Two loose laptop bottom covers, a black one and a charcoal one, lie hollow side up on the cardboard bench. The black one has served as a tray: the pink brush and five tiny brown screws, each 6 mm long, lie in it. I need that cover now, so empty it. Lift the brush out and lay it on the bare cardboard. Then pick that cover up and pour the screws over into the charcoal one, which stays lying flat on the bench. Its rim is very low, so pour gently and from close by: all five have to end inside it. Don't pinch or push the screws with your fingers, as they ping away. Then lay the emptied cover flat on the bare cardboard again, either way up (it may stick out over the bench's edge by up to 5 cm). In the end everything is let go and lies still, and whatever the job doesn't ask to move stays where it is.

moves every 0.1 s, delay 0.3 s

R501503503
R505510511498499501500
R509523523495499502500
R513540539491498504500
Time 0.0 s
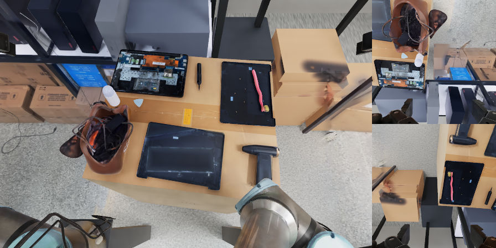C566 R587585322502587549400501501088 L402584324500588547400499502087

R514560554487497505500
R510581568484496505500
R502602579481496504500
R498584564485496503500
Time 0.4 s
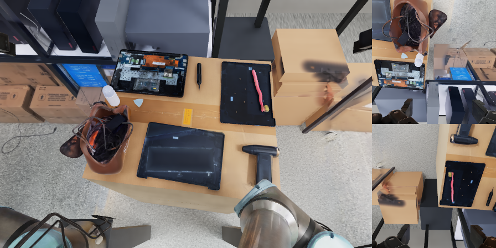C566 R589589327500589546400499500088 L402584324500588547400499502087

R488599566484496501500
R477613566483495500500
R479592552486496500500
R468609552485496499500
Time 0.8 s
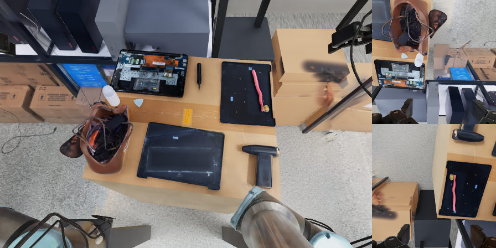C566 R591610344495594533400495498088 L402584324500588547400499502087

R458621547484495497500
R464598536488496497500
R457608532487496496500
R453610524487496495500
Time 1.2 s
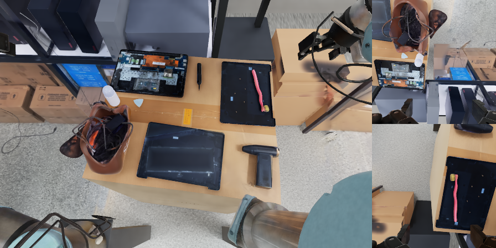C566 R586634357493598520400494495088 L402584324500588547400499502087

R450612518487496495500
R453603512489496495500
R462581506491496496500
R474554503494497497500
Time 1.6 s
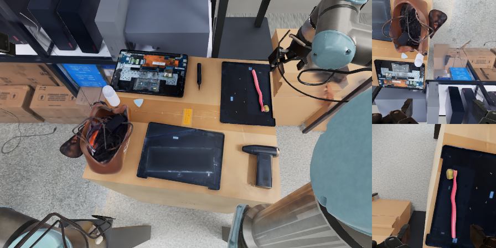C566 R576660366496600509400497492088 L402584324500588547400499502087

R484532501497498498500
R492517501
R496508501
R498504500
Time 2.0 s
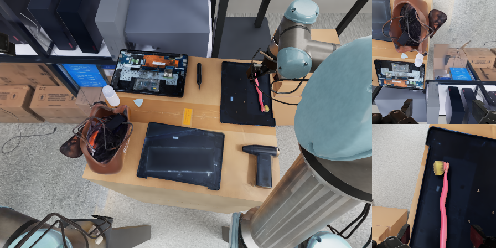C566 R566682368499600500401499489088 L402584324500588547400499502087

R499502500
hold
hold
hold
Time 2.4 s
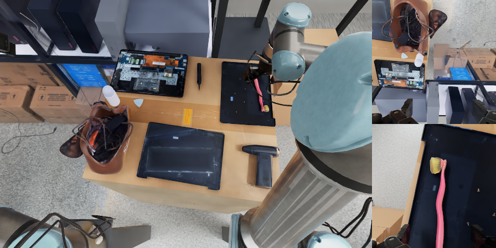C566 R566683368500600500401500488088 L402584324500588547400499502087

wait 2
R500501500500500500460
R500502500500501500460
R500503500500501500460
R500504500
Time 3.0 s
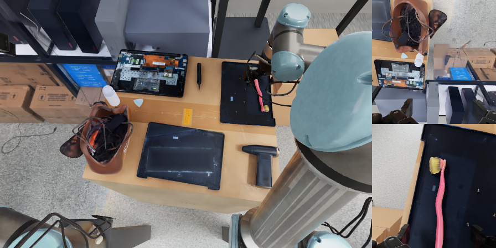C566 R565684368500600500401500488088 L402584324500588547400499502087

R500503500500500500460
R500504500500500500466
R500504500500500500481
R500504500500500500482
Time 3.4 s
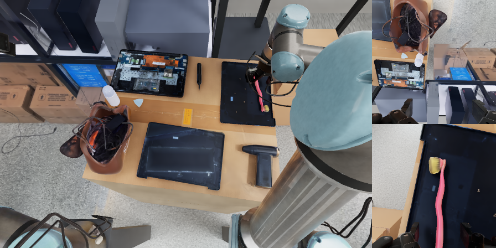C566 R565684368500600500401500489056 L402584324500588547400499502087

R500503500500500500487
R500503500
R500503500
R500503500
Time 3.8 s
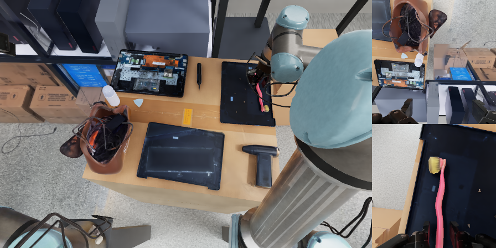C566 R565685368500600500401500489029 L402584324500588547400499502087

R500503500
R500502500
R500502501
R500502501
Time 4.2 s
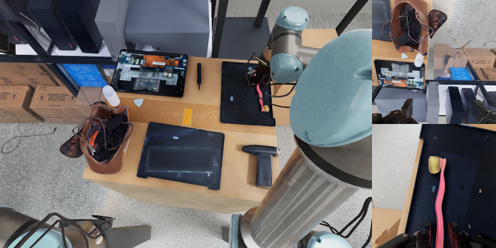C566 R565686368500600500401500489030 L402584324500588547400499502087

R500502501
hold
R500501500
R500501500
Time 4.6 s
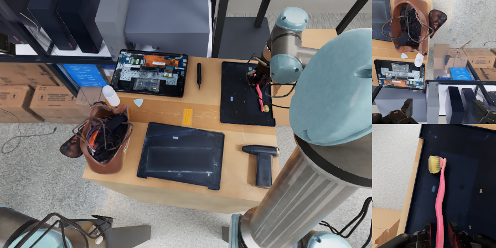C566 R565686368500600500401500489030 L402584324500588547400499502087

hold
R500501500
R500501500
R500501500
R500502500
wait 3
R500501500
hold
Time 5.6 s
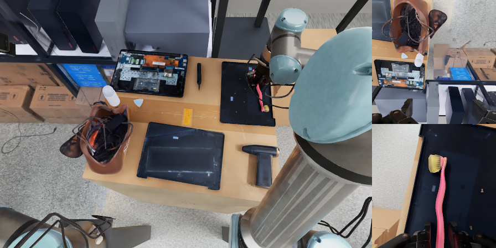C566 R565687368500600500401500489030 L402584324500588547400499502087

R500501500
hold
R500501500
R500501500
R500501500
R500501500
R500501500
R500501500
R500501500
R500501500
R500502500
R500500500
hold
R500499499
R500498499
R500497499
R500496498
R500496499
R500496500
R500496500500500500471
R500496500500500500471
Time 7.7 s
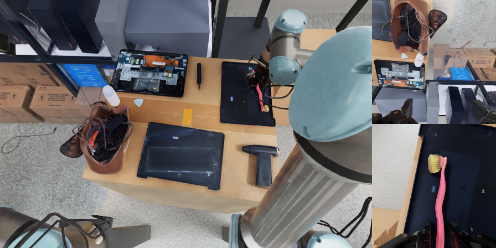C566 R565688368500600500401500489030 L402584324500588547400499502087

R500496501500500500471
R500496501
R501496501501500500480
R500497501501500500491
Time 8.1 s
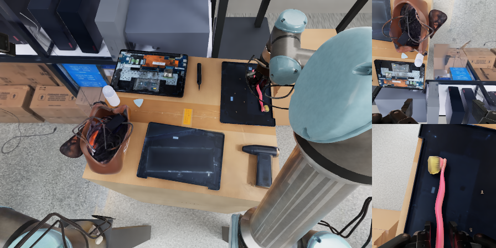C566 R565688368500600500401500489025 L402584324500588547400499502087

R500493501501500500491
R500490500500500500491
R500482500
R500475500
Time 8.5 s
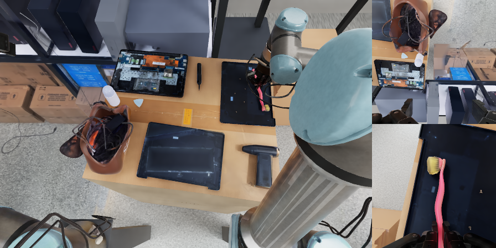C566 R565686368500600500401500489010 L402584324500588547400499502087

R500470500
R500468500
R500476500
R500484500
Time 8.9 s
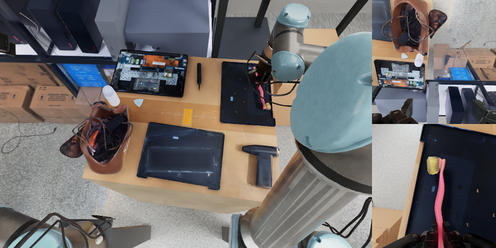C566 R565682368500600500401500489010 L402584324500588547400499502087

R500491500
R500496500
hold
hold
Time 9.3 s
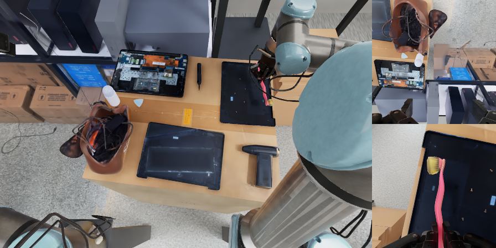C566 R565676368500600500401500489010 L402584324500588547400499502087

hold
R498501500
R489503499500503500491
R477504498500507500491
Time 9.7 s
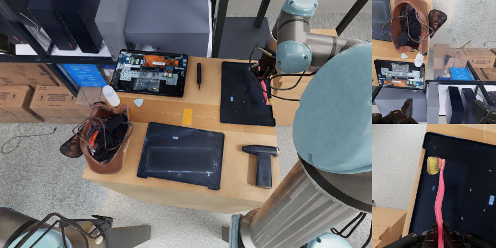C566 R565675368500600500401500489009 L402584324500588547400499502087

R462506496500512500491
R447509493500516500491
R434512489500519500491
R424514485500522500491
R418515481499524500491
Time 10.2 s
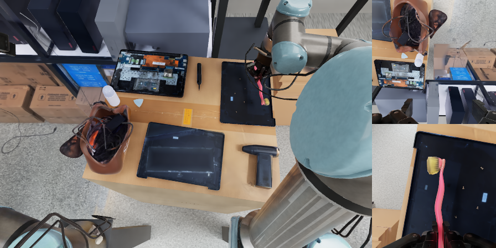C566 R560675368500600500400500494009 L402584324500588547400499502087

R414515477499526500491
R414515474499526500491
R417515471499526500491
R424514470500524500491
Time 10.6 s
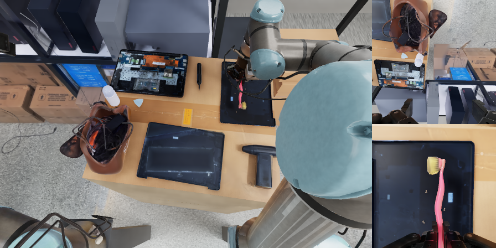C566 R543678366500600501401500511009 L402584324500588547400499502087

R433513471500522500491
R445511475500518500491
R460509480499513500491
R474507486499509500491
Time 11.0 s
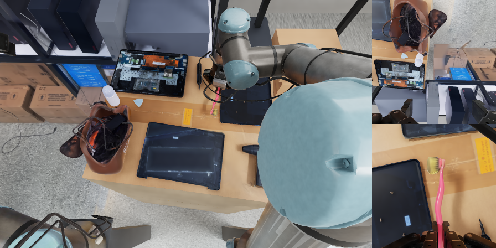C566 R523680360500600500405500532009 L402584324500588547400499502087

R485505491499505500491
R492504495
R496504497
R499503498
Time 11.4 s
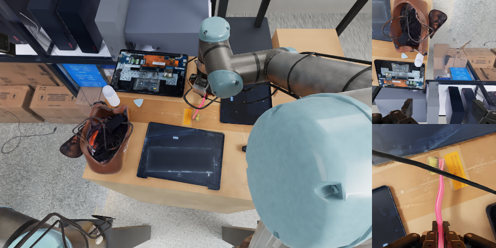C566 R512682355500600500410500543009 L402584324500588547400499502087

R500503498
R500502498
R500502499
hold
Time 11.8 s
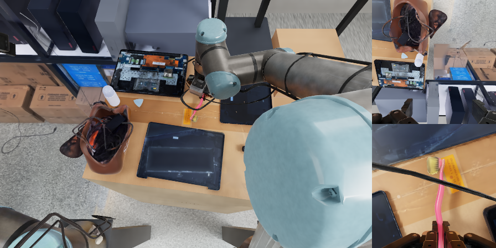C566 R511682354500600500411500545009 L402584324500588547400499502087

hold
hold
hold
R500501500
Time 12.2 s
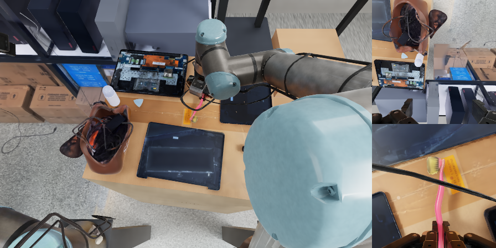C566 R511683354500600500411500545009 L402584324500588547400499502087

R500502500
R500504500
R500504500
R500504500
R500504500
R500504500
R500504500
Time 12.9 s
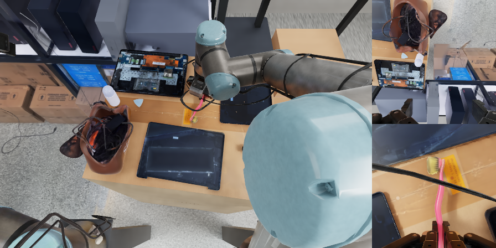C566 R511684354500600500411500545009 L402584324500588547400499502087

R500504500
R500504500
R500504500
R500504500
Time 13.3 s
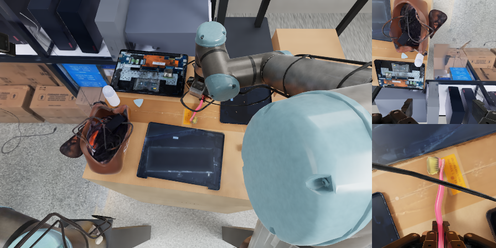C566 R511685354500600500411500545009 L402584324500588547400499502087

R500504500
R500504500
R500503500
hold
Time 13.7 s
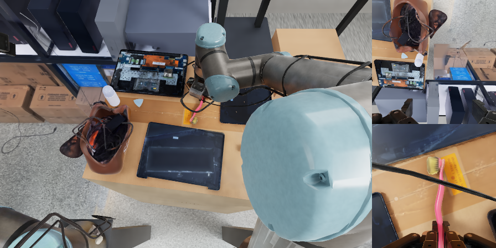C566 R511686354500600500411500545009 L402584324500588547400499502087

hold
hold
R500500500500500500520
R500499500500500500520
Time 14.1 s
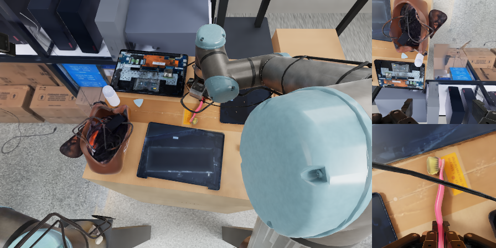C566 R511687354500600500411500545009 L402584324500588547400499502087

R500499500500500500520
R500499500500500500520
R500493500500500500516
R500488500
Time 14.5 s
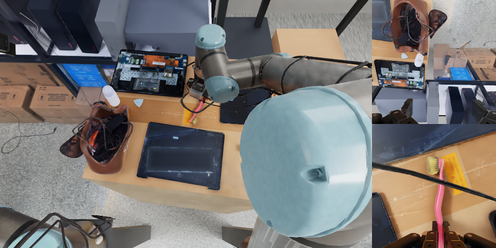C566 R511687354500600500411500545014 L402584324500588547400499502087

R500479501
R500471502
R500475502
R500481502
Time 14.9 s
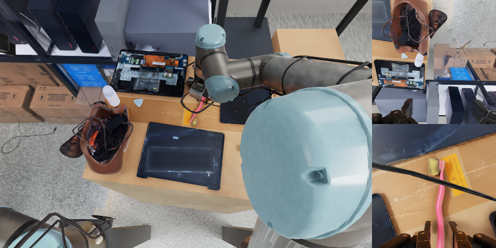C566 R511686353500600499411501545029 L402584324500588547400499502087

R500488501
R500493501
R500496501
R500498501
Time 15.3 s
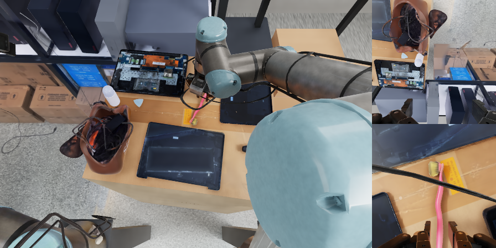C566 R511681354500600499411501545030 L402584324500588547400499502087

hold
hold
R500502500
R500502500
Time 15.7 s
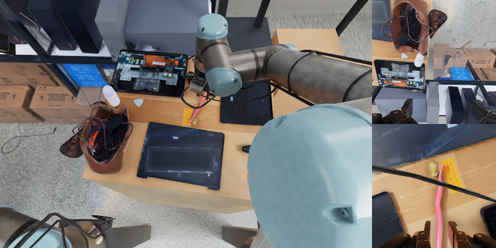C566 R511679354500600500411500545030 L402584324500588547400499502087

R500502500
R500502500
R500502499
R500502499
hold
R504502496500497500500
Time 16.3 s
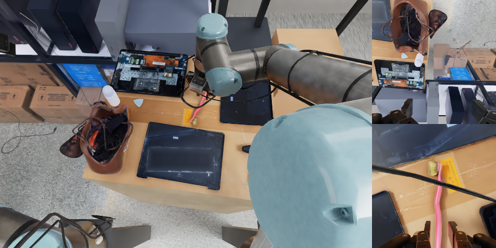C566 R511679354500600500411500545030 L402584324500588547400499502087

R514504488500491500500
R527507477500483500500
R540508466500475500500
R546510457501470500500
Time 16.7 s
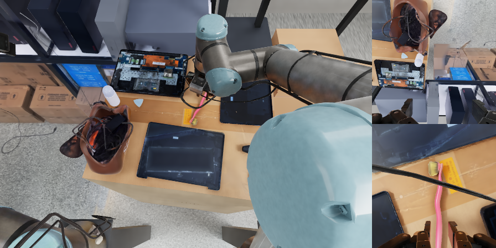C566 R511680354500600500410500544030 L402584324500588547400499502087

R546511455501470500500
R538509461501474500500
R526506473500482500500
R516503483500489500500
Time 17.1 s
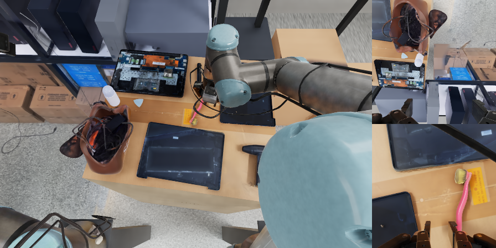C566 R519682346500600499404500528030 L402584324500588547400499502087

R508501492500494500500
R504499496
R502498499
R501498500
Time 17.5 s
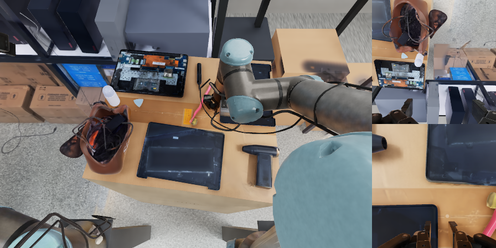C566 R526684339500600499401500510030 L402584324500588547400499502087

R501498500
hold
hold
hold
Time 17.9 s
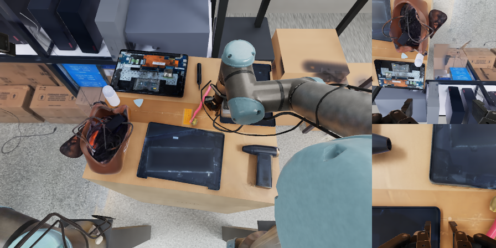C566 R527684338500600499400500509030 L402584324500588547400499502087

hold
hold
R500502501500500500490
R500503501500500500490
R500505501500500500490
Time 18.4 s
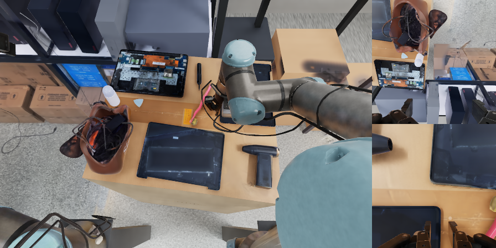C566 R527684338500600500400500508030 L402584324500588547400499502087

R500506501
R500506500500500500495
R500506500
R500506500
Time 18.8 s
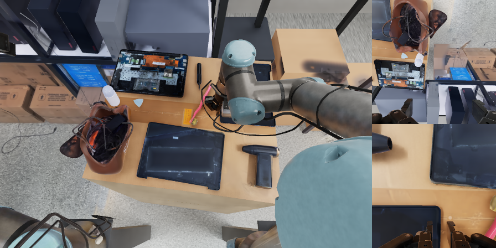C566 R527684338500600500400500508022 L402584324500588547400499502087

R500506500
R500506500
R500506499
R500505499
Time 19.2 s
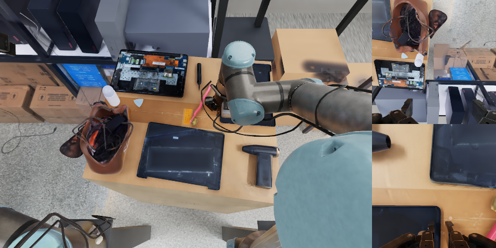C566 R527685338500600500400500508020 L402584324500588547400499502087

R500505499
R500505499
R500505500
R500505500
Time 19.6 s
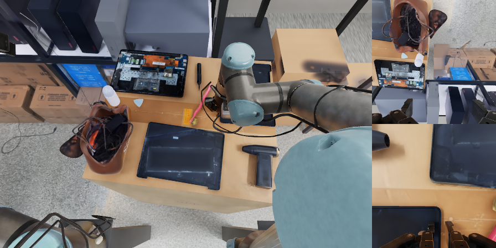C566 R527686338500600500400500508020 L402584324500588547400499502087

R500504500
R500503500
R500502499
hold
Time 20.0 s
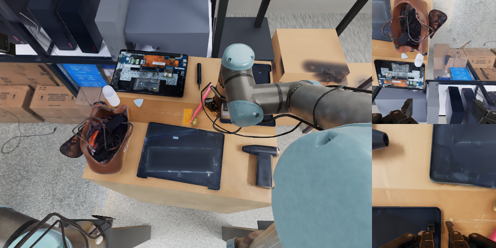C566 R527687338500600500400500508020 L402584324500588547400499502087

hold
R500501500500500500481
R500501500500500500481
R500500500500500500481
hold
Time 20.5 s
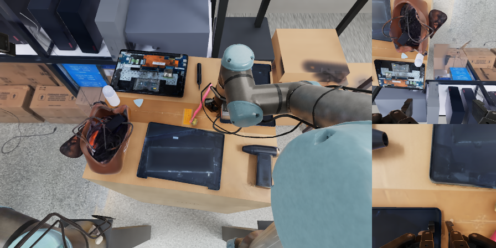C566 R527687338500600500400500508020 L402584324500588547400499502087

R500500500500500500490
hold
hold
hold
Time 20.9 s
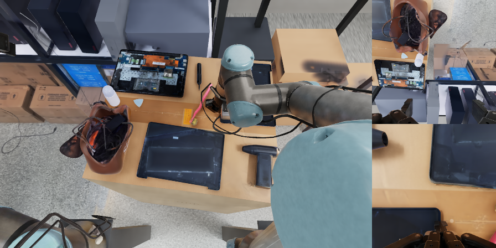C566 R527688338500600500400500508003 L402584324500588547400499502087

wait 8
R500498500
R500496500
R500491500
R500486500
R500478501
R500472502
R500468502
R500464502
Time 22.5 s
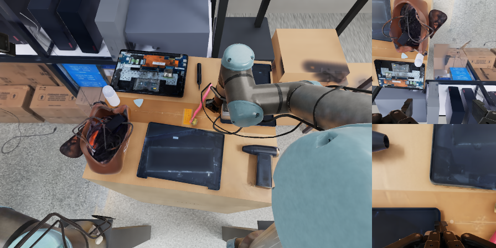C566 R527686338500600500400500508003 L402584324500588547400499502087

R500465502
R500467502
R500473502
R500478502
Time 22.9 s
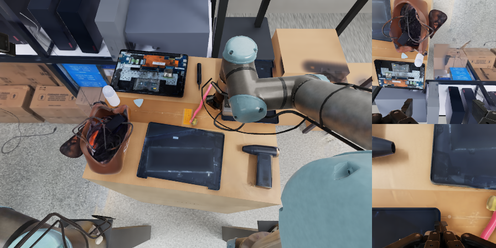C566 R527680338500600500400500508003 L402584324500588547400499502087

R500485501
R500489501
R500493501
R500495502
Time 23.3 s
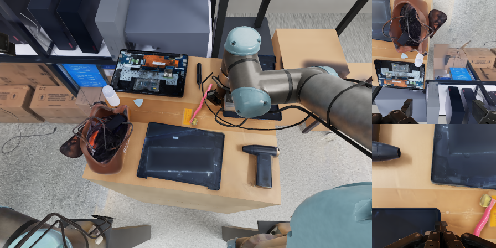C566 R527674338500600500400500508003 L402584324500588547400499502087

R500496502
R500497502
R500498502
R500498501
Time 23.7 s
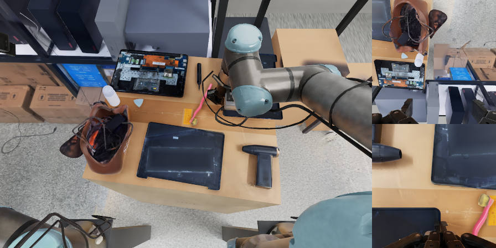C566 R527672338500600500400500508003 L402584324500588547400499502087

hold
hold
hold
hold
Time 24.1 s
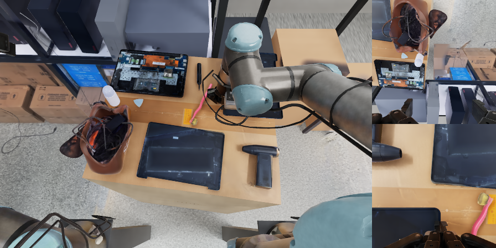C566 R527671338500600500400500509003 L402584324500588547400499502087

hold
R493500495
R477498483499497501497
R452494462498494503497
R426491435497491504497
R404487404496487505497
R421490417497489504497
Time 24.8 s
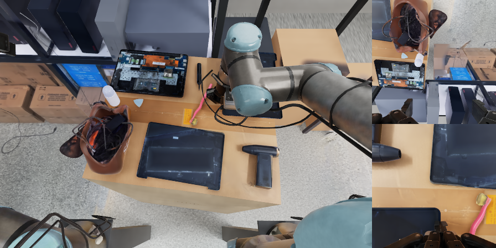C566 R524671336500600500400500507003 L402584324500588547400499502087

R415488393496487505497
R440492418496490503497
R434490391495488504497
R434489363493485504497
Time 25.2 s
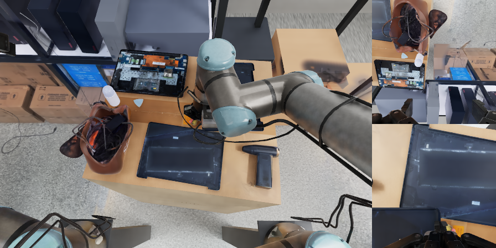C566 R506668320496600498400496499003 L402584324500588547400499502087

R448491384494487503497
R453491361493485503497
R470494396495489502497
R477494376494487501497
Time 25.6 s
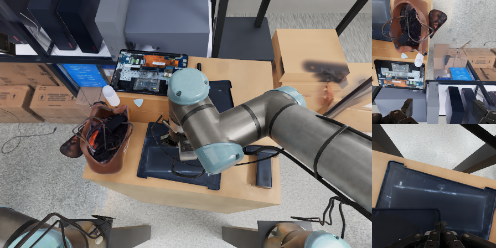C566 R487665291493599493401492487003 L402584324500588547400499502087

R487494364493486501497
R493495388494488500497
R502496382493488500497
R511497389493488499497
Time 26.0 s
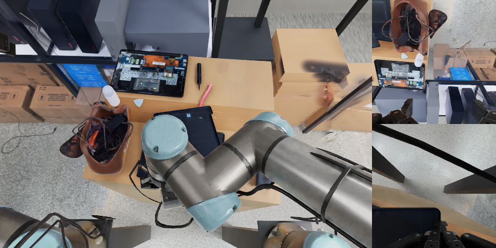C566 R479663266492599488403490479003 L402584324500588547400499502087

R516498397494489499497
R516499417495491499497
R513499444497494499497
R509500466498496499497
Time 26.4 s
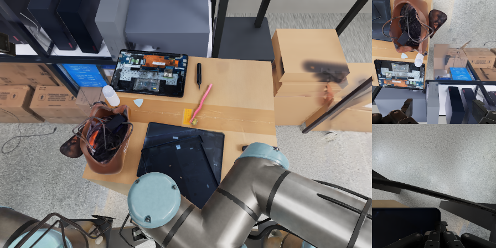C566 R478662238494598482406488469003 L402584324500588547400499502087

R506500482
R504501491
R502501495
R502501497
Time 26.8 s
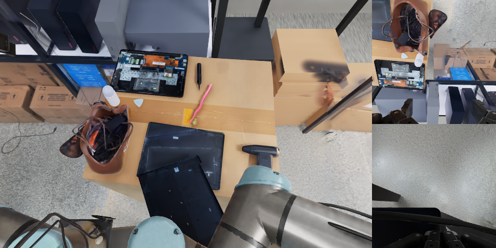C566 R481661222495598479408488464003 L402584324500588547400499502087

R501501498
hold
hold
hold
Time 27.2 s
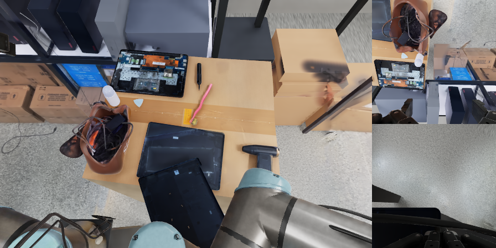C566 R482661221496597478408488463003 L402584324500588547400499502087

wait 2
R500494503497500501497
R500489504494500501497
R501483507492500502497
R500478509490500502497
R500477510490500502497
R500477510490500502497
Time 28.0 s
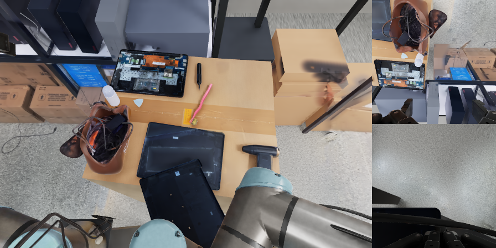C566 R482661221496597476408487463003 L402584324500588547400499502087

R500479510491500502497
R501481509492500502497
R501483509492500502497
R501484509493500502497
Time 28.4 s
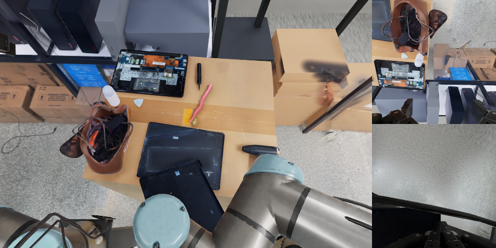C566 R483656223495595468408483465003 L402584324500588547400499502087

R500484509493500502497
R500483509493500502497
R500483509493500502497
R501482510493500502497
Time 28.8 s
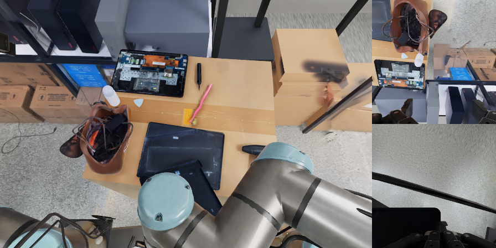C566 R483652224494592461408479466003 L402584324500588547400499502087

R501482510493501502497
R501481510494501502497
R501481510494500502497
R501481511494500502497
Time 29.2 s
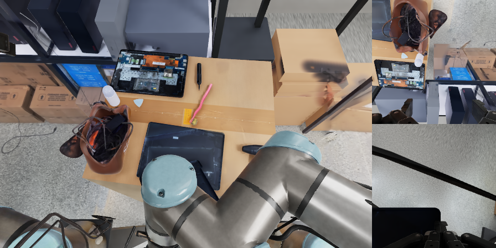C566 R483648226492589456409476467003 L402584324500588547400499502087

R501482511493500502497
R502482511493500502497
R503483511493500502497
R503483511493499502497
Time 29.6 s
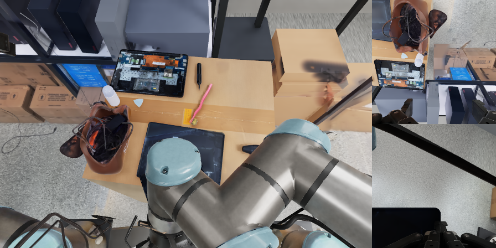C566 R484644228491587451409473469003 L402584324500588547400499502087

R504482512493499502497
R505481512493499502497
R507480514492498503497
R508479515492498503497
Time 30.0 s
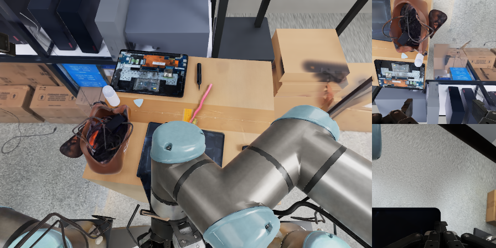C566 R484640231490584446409470471003 L402584324500588547400499502087

R510477517490498504497
R512475518490498504497
R514473520489498505497
R515472522488498506497
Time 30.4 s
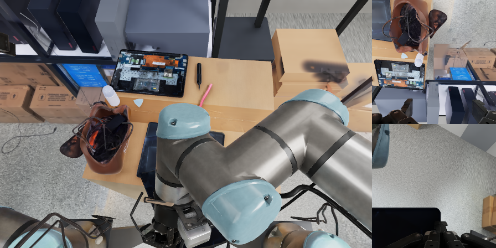C566 R486636234489580440410466471003 L402584324500588547400499502087

R515471525487498507497
R515471527487499507497
R515470530486500508497
R515470532485501509497
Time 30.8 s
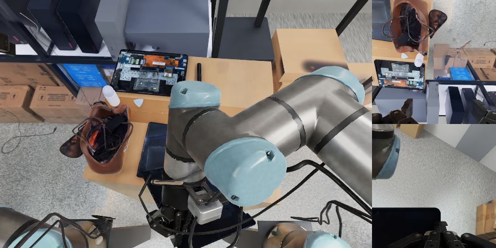C566 R489630238487573433412460473003 L402584324500588547400499502087

R514470536485503509497
R514471538484504510497
R511475535486505509497
R509479532488505508497
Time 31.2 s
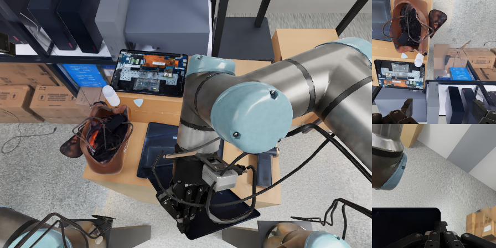C566 R493623245483564425415452478003 L402584324500588547400499502087

R506482528490505506497
R505484525491505506497
R504487521492505504497
R503488521493505504497
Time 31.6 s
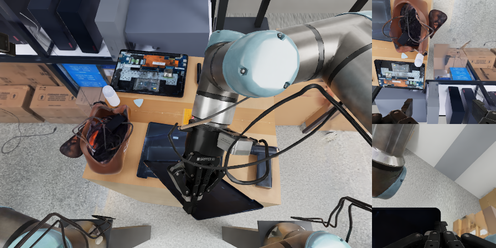C566 R496616254475552418419443488003 L402584324500588547400499502087

R503489521493505504497
R502489522492506504497
R502489523492506504497
R502490521493506503497
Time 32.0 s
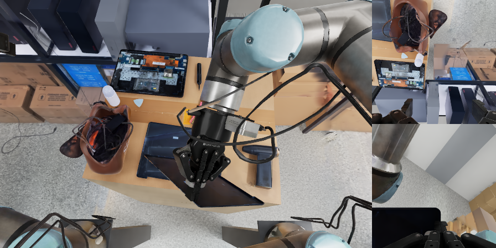C566 R497613259470545416420440496003 L402584324500588547400499502087

R503491521493506503497
R503491522493506504497
R503491523492506504497
R504491524492506504497
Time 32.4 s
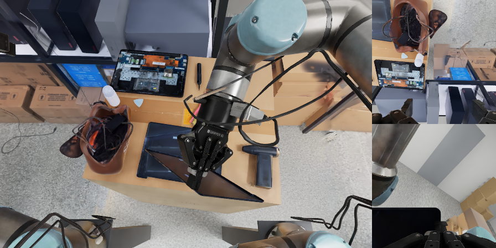C566 R497611263465540415422438503003 L402584324500588547400499502087

R503492521493505504497
R504493522493505504497
R505493522493505504497
R505493523492506504497
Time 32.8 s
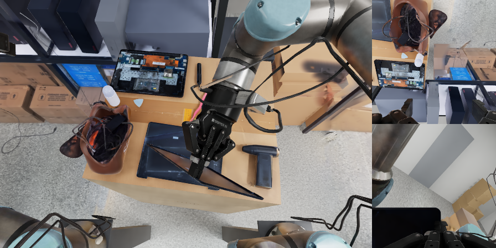C566 R498609268460533414424436510003 L402584324500588547400499502087

R505493524492506503497
R505494521493506503497
R505494522493505503497
R506495522493505503497
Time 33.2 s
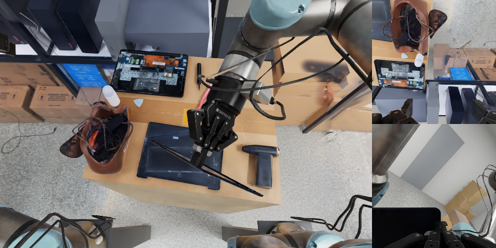C566 R499607273456527414427434518003 L402584324500588547400499502087

R506495523492505503497
R507495524492505503497
R506495522493505503497
R507496523493505503497
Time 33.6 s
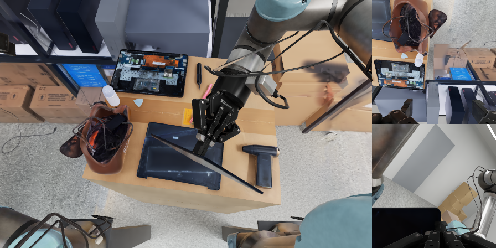C566 R500606278451520415429434525003 L402584324500588547400499502087

R507496523492504503497
R507497524492504503497
R508497524492504504497
R507498523492504503497
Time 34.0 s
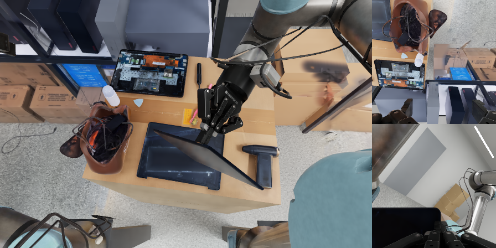C566 R502605283447513416432434532003 L402584324500588547400499502087

R508498523492503503497
R508499523492503503497
R508499524492503503497
R508500524492502503497
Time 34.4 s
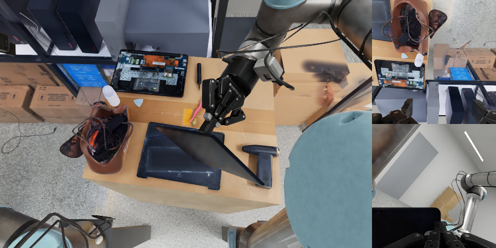C566 R504604289445506417435435539003 L402584324500588547400499502087

R508500523492502503497
R508500523492501503497
R508501523492501503497
R509501524492501503497
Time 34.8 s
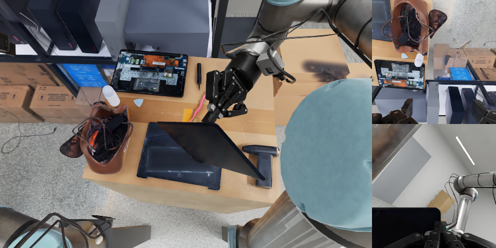C566 R505604294443499418437436545003 L402584324500588547400499502087

R509502524492500503497
R508502524492500503497
R508502524492500503497
R508503524492500503497
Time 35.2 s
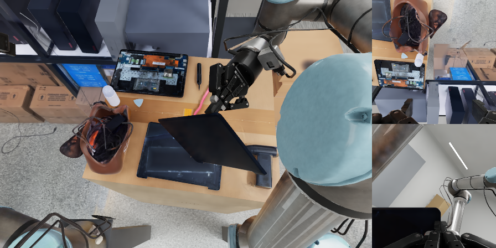C566 R507605300442491419439438550003 L402584324500588547400499502087

R508504524492500503497
R509504524492500503497
R509504523492500503497
R509505523492500503497
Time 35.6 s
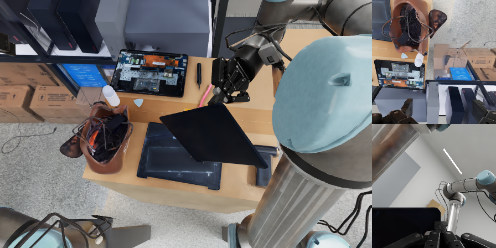C566 R509605305442485420441440554003 L402584324500588547400499502087

R509505523492500503497
R509506523492500504497
R509506523492499504497
R508506522492499504497
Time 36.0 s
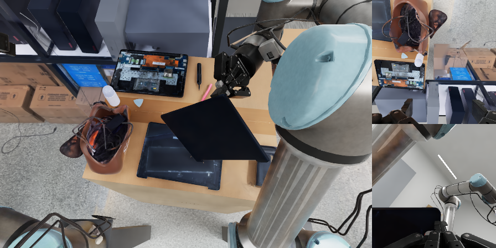C566 R511606310443479421442442558003 L402584324500588547400499502087

R508507522492499503497
R509507522492499503497
R509508522492500503497
R510508522492500504497
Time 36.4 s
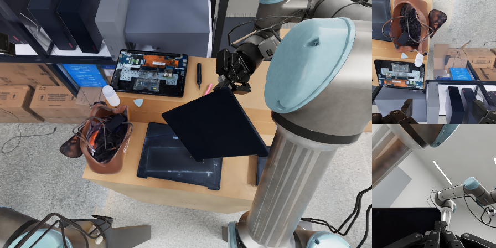C566 R513608316444471422443445561003 L402584324500588547400499502087

R509508520493500504497
R509509520493500504497
R510510520493500504497
R510510520493500504497
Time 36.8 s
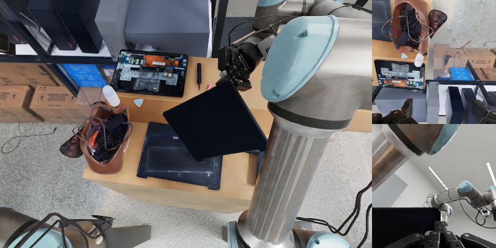C566 R515609321445465424444448564003 L402584324500588547400499502087

R511510520493499504497
R510510519493499504497
R510510518493499504497
R509509516494500504497
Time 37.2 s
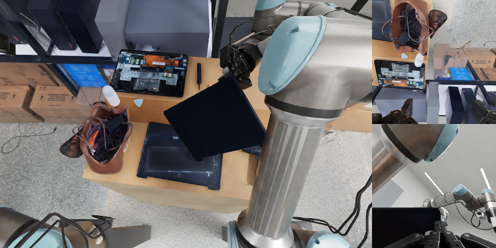C566 R517612325447459426446450567003 L402584324500588547400499502087

R509509515494500504497
R508508513495500504497
R508507512496500503497
R507507511496500503497
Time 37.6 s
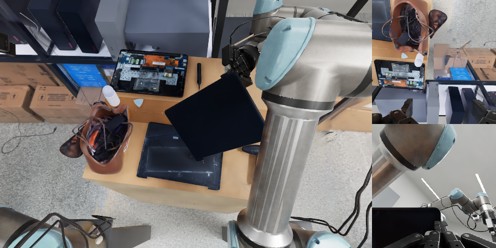C566 R519614329449453428447452570003 L402584324500588547400499502087

R507506510496500502497
R506506509497500502497
R506505508497500502497
R505504506
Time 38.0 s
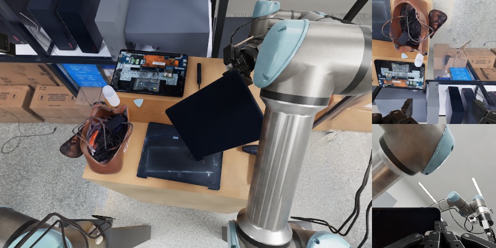C566 R521616332450448430448453572003 L402584324500588547400499502087

R504503505
R504503505498501502497
R504503505
R504503505
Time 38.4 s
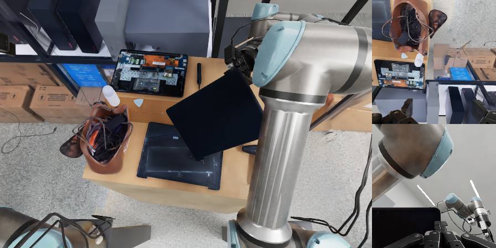C566 R522617334451446432449454573003 L402584324500588547400499502087

R504503504498500502497
R503503504
R503503504
R503503504
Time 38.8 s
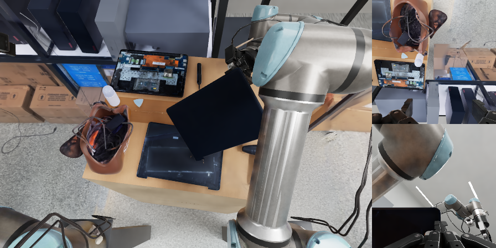C566 R523618335451445432449455573003 L402584324500588547400499502087

R503503504
R503503503499500501497
R503502503
R503502503498500501497
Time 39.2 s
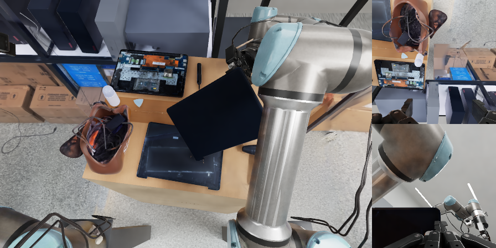C566 R523618336452443433450455574003 L402584324500588547400499502087

R503502504
R503502504
R503502504499501501497
R503502503
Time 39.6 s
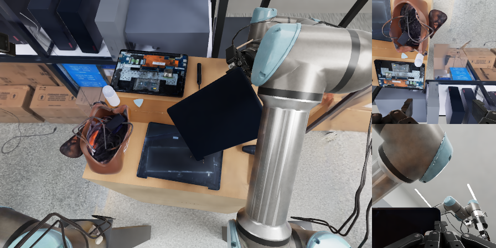C566 R524619336452443433450456574003 L402584324500588547400499502087

R502502502
R502501502
hold
hold
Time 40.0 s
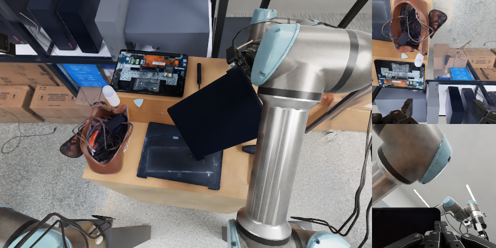C566 R524620337452442434450456575003 L402584324500588547400499502087

hold
R501489500503500498497
R501478499506500495497
R501462498513500490497
R501449498519500486497
R501446497524500483497
R501447497526500481497
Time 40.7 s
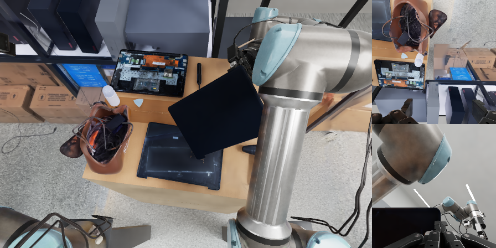C566 R525617337451444433450455574003 L402584324500588547400499502087

R501455497527500480497
R500464498528500479497
R500473498528500479497
R500481499528501479497
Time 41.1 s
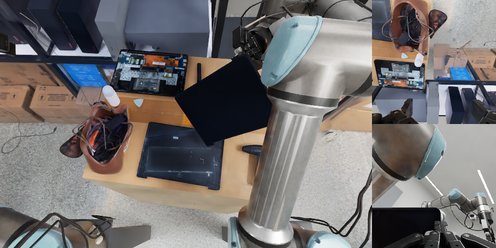C566 R525605337445465424443449565003 L402584324500588547400499502087

R500486499529501479497
R500488500529501479497
R500490500529501479497
R500490500529501479497
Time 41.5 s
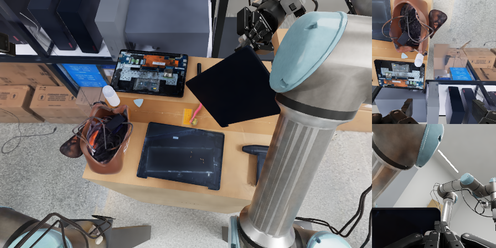C566 R525599336441490420435447554003 L402584324500588547400499502087

R500490500528500479497
R500490500528500479497
R500491500528500479497
R500491500528500479497
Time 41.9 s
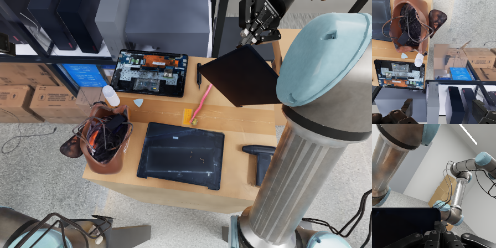C566 R526597336442519421426447542003 L402584324500588547400499502087

R500491500528501479497
R500491501529501479497
R500492500522501484497
R500494500515500489497
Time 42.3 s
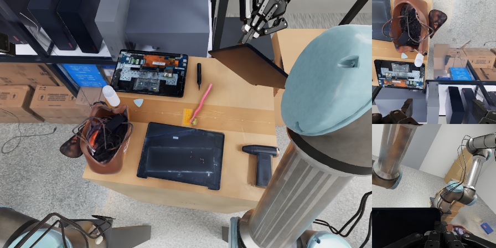C566 R526595337448547429417453530003 L402584324500588547400499502087

R499496500509500494497
R499498499504500497497
R499499499
R499499499
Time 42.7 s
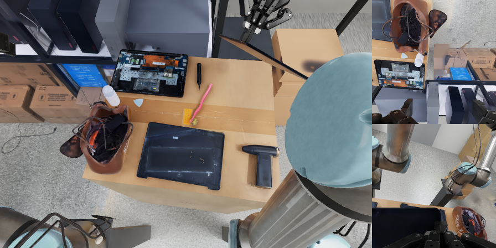C566 R526594337455566440411460522003 L402584324500588547400499502087

R499499499
hold
hold
hold
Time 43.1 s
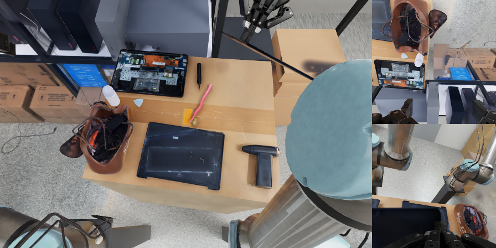C566 R526593337457569442410461521003 L402584324500588547400499502087

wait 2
R500502500
R500509502501499499497
R501519505503499498497
R501531509505498496497
R502543512507498494497
R502555514508498492497
R502566516510497490497
R502575517512497489497
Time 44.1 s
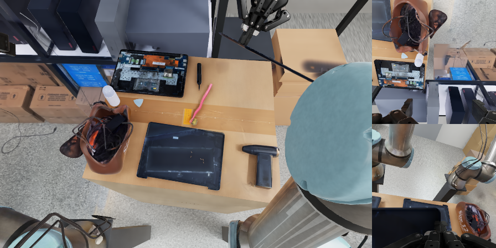C566 R526597338458570442409462520003 L402584324500588547400499502087

R502583517513497488497
R501588516515498487497
R501592514516498486497
R500593511517498486497
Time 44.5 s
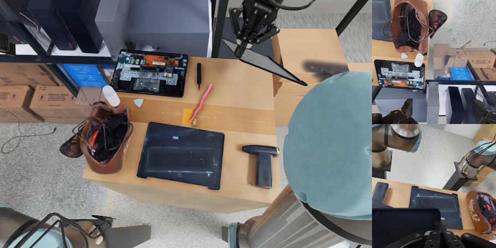C566 R527614342466579448406469514003 L402584324500588547400499502087

R500593508518499486497
R500591505519499486497
R500588501519500487497
R500583497520501487497
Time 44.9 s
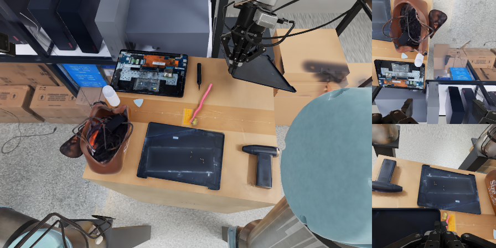C566 R527634345475587457403477510003 L402584324500588547400499502087

R500576493519501488497
R500569490519502489497
R500561487518502490497
R500553485517502491497
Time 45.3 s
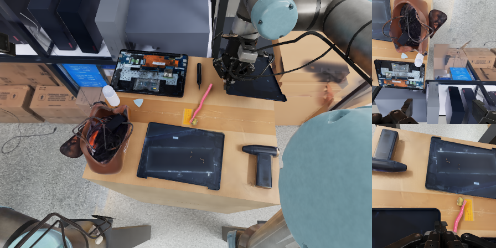C566 R527658345487595473401488506003 L402584324500588547400499502087

R501545484516502492497
R501537484515502494497
R501530486513502495497
R501523488510502496497
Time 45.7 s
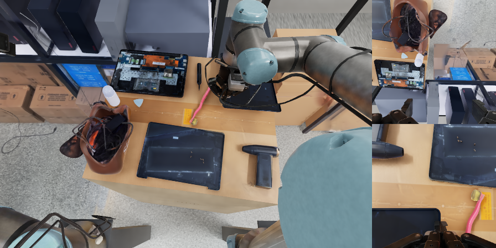C566 R527672342495599487400496507003 L402584324500588547400499502087

R501516491507502497497
R501509494505501498497
R501505497503501499497
R501502499
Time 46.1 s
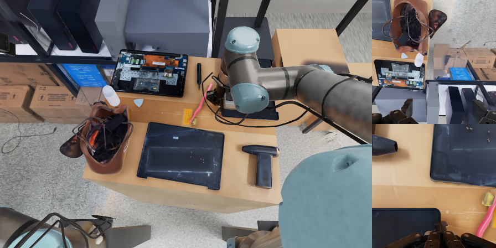C566 R527679339499600497400499508003 L402584324500588547400499502087

hold
hold
hold
R500502500
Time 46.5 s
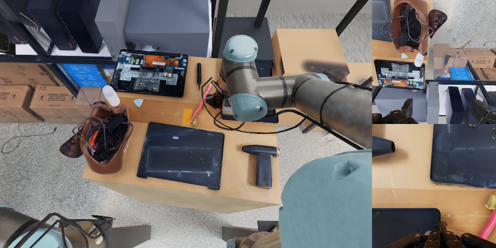C566 R527681338500600500400500509003 L402584324500588547400499502087

R500505500
R500507500
R500508500
R500509500
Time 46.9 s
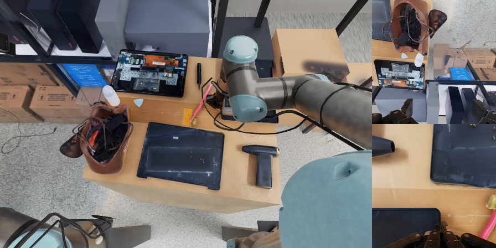C566 R527681338500600500400500509003 L402584324500588547400499502087

R500509500
R500508499
R500508499
R500507499
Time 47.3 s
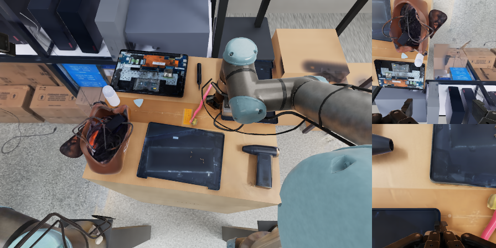C566 R527682338500600501400500509003 L402584324500588547400499502087

R500506499
R500505500
R500505500
R500505500
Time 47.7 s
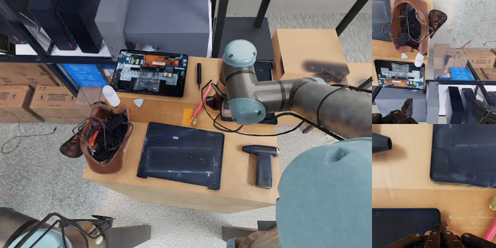C566 R527684338500600501400500509003 L402584324500588547400499502087

R500505500
R500505499
R500506499
R500506499
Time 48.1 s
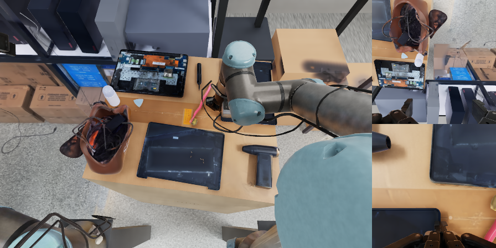C566 R527685338500600501400500509003 L402584324500588547400499502087

R500506499
R500506500
R500505500
R500504500
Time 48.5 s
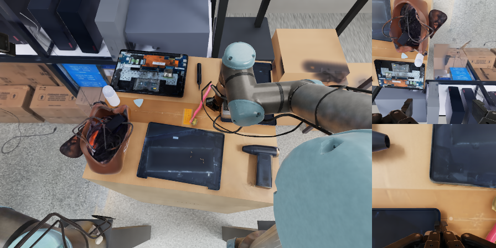C566 R527686338500600501400500509003 L402584324500588547400499502087

R500503500
R500503499
R500502499
R500501500499500500526
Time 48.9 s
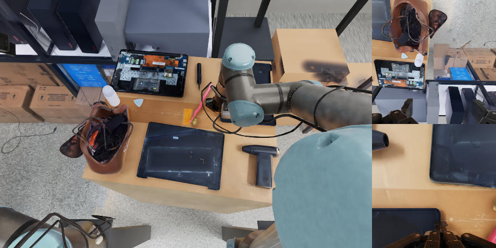C566 R527687338500600500400500509003 L402584324500588547400499502087

R500500500499500500526
R500499500500500500526
R500498501500500500526
R500492501500500500518
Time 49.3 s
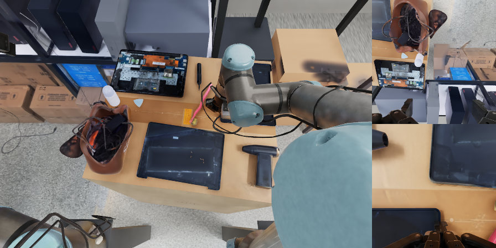C566 R527687338500600500400500509003 L402584324500588547400499502087

R500485501
R499469501
R499454501
R500437501
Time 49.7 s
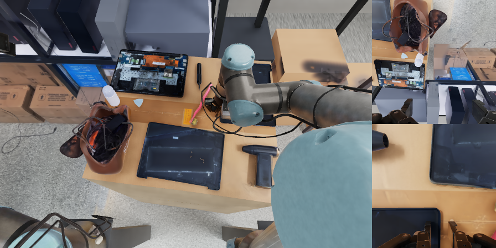C566 R527687338500600499400500509029 L402584324500588547400499502087

R500424500
R500422500
R500424499
R500444499
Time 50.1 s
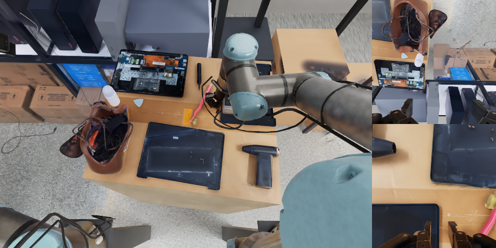C566 R527677338500600499400500509029 L402584324500588547400499502087

R500462499
R500479500
R500489500
R500494500
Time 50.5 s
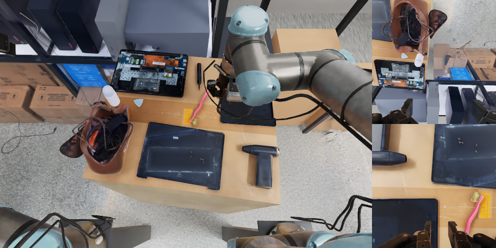C566 R527660338500600499400500509029 L402584324500588547400499502087

R500497500
R500498500
hold
hold
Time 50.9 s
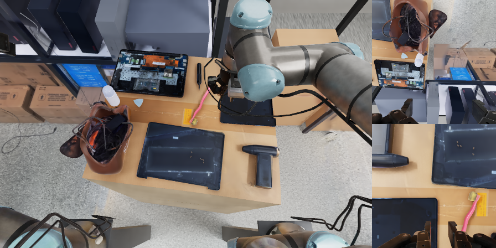C566 R527657338500600499400500509029 L402584324500588547400499502087

hold
hold
hold
hold
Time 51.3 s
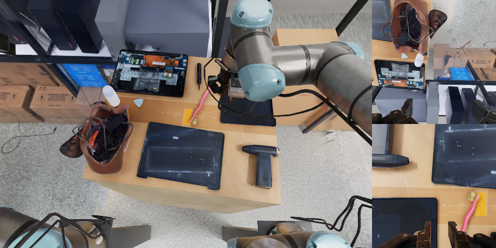C566 R527656338500600499400500509029 L402584324500588547400499502087

hold
hold
hold
hold
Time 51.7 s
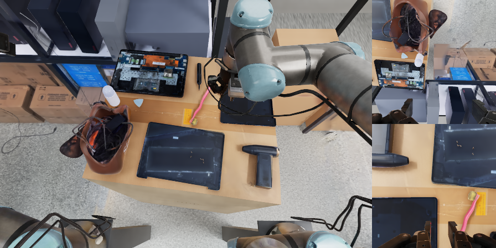C566 R527656338500600500400500509029 L402584324500588547400499502087

hold
hold
hold
hold
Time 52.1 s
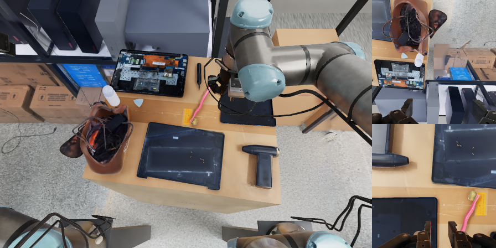C566 R527656338500600500400500509029 L402584324500588547400499502087

hold
hold
hold
hold
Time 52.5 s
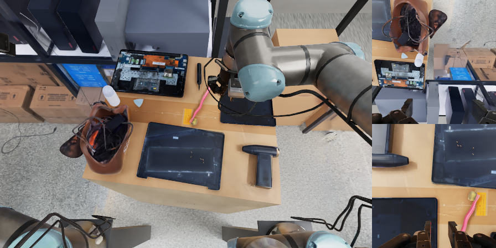C566 R527656338500600500400500509029 L402584324500588547400499502087

done
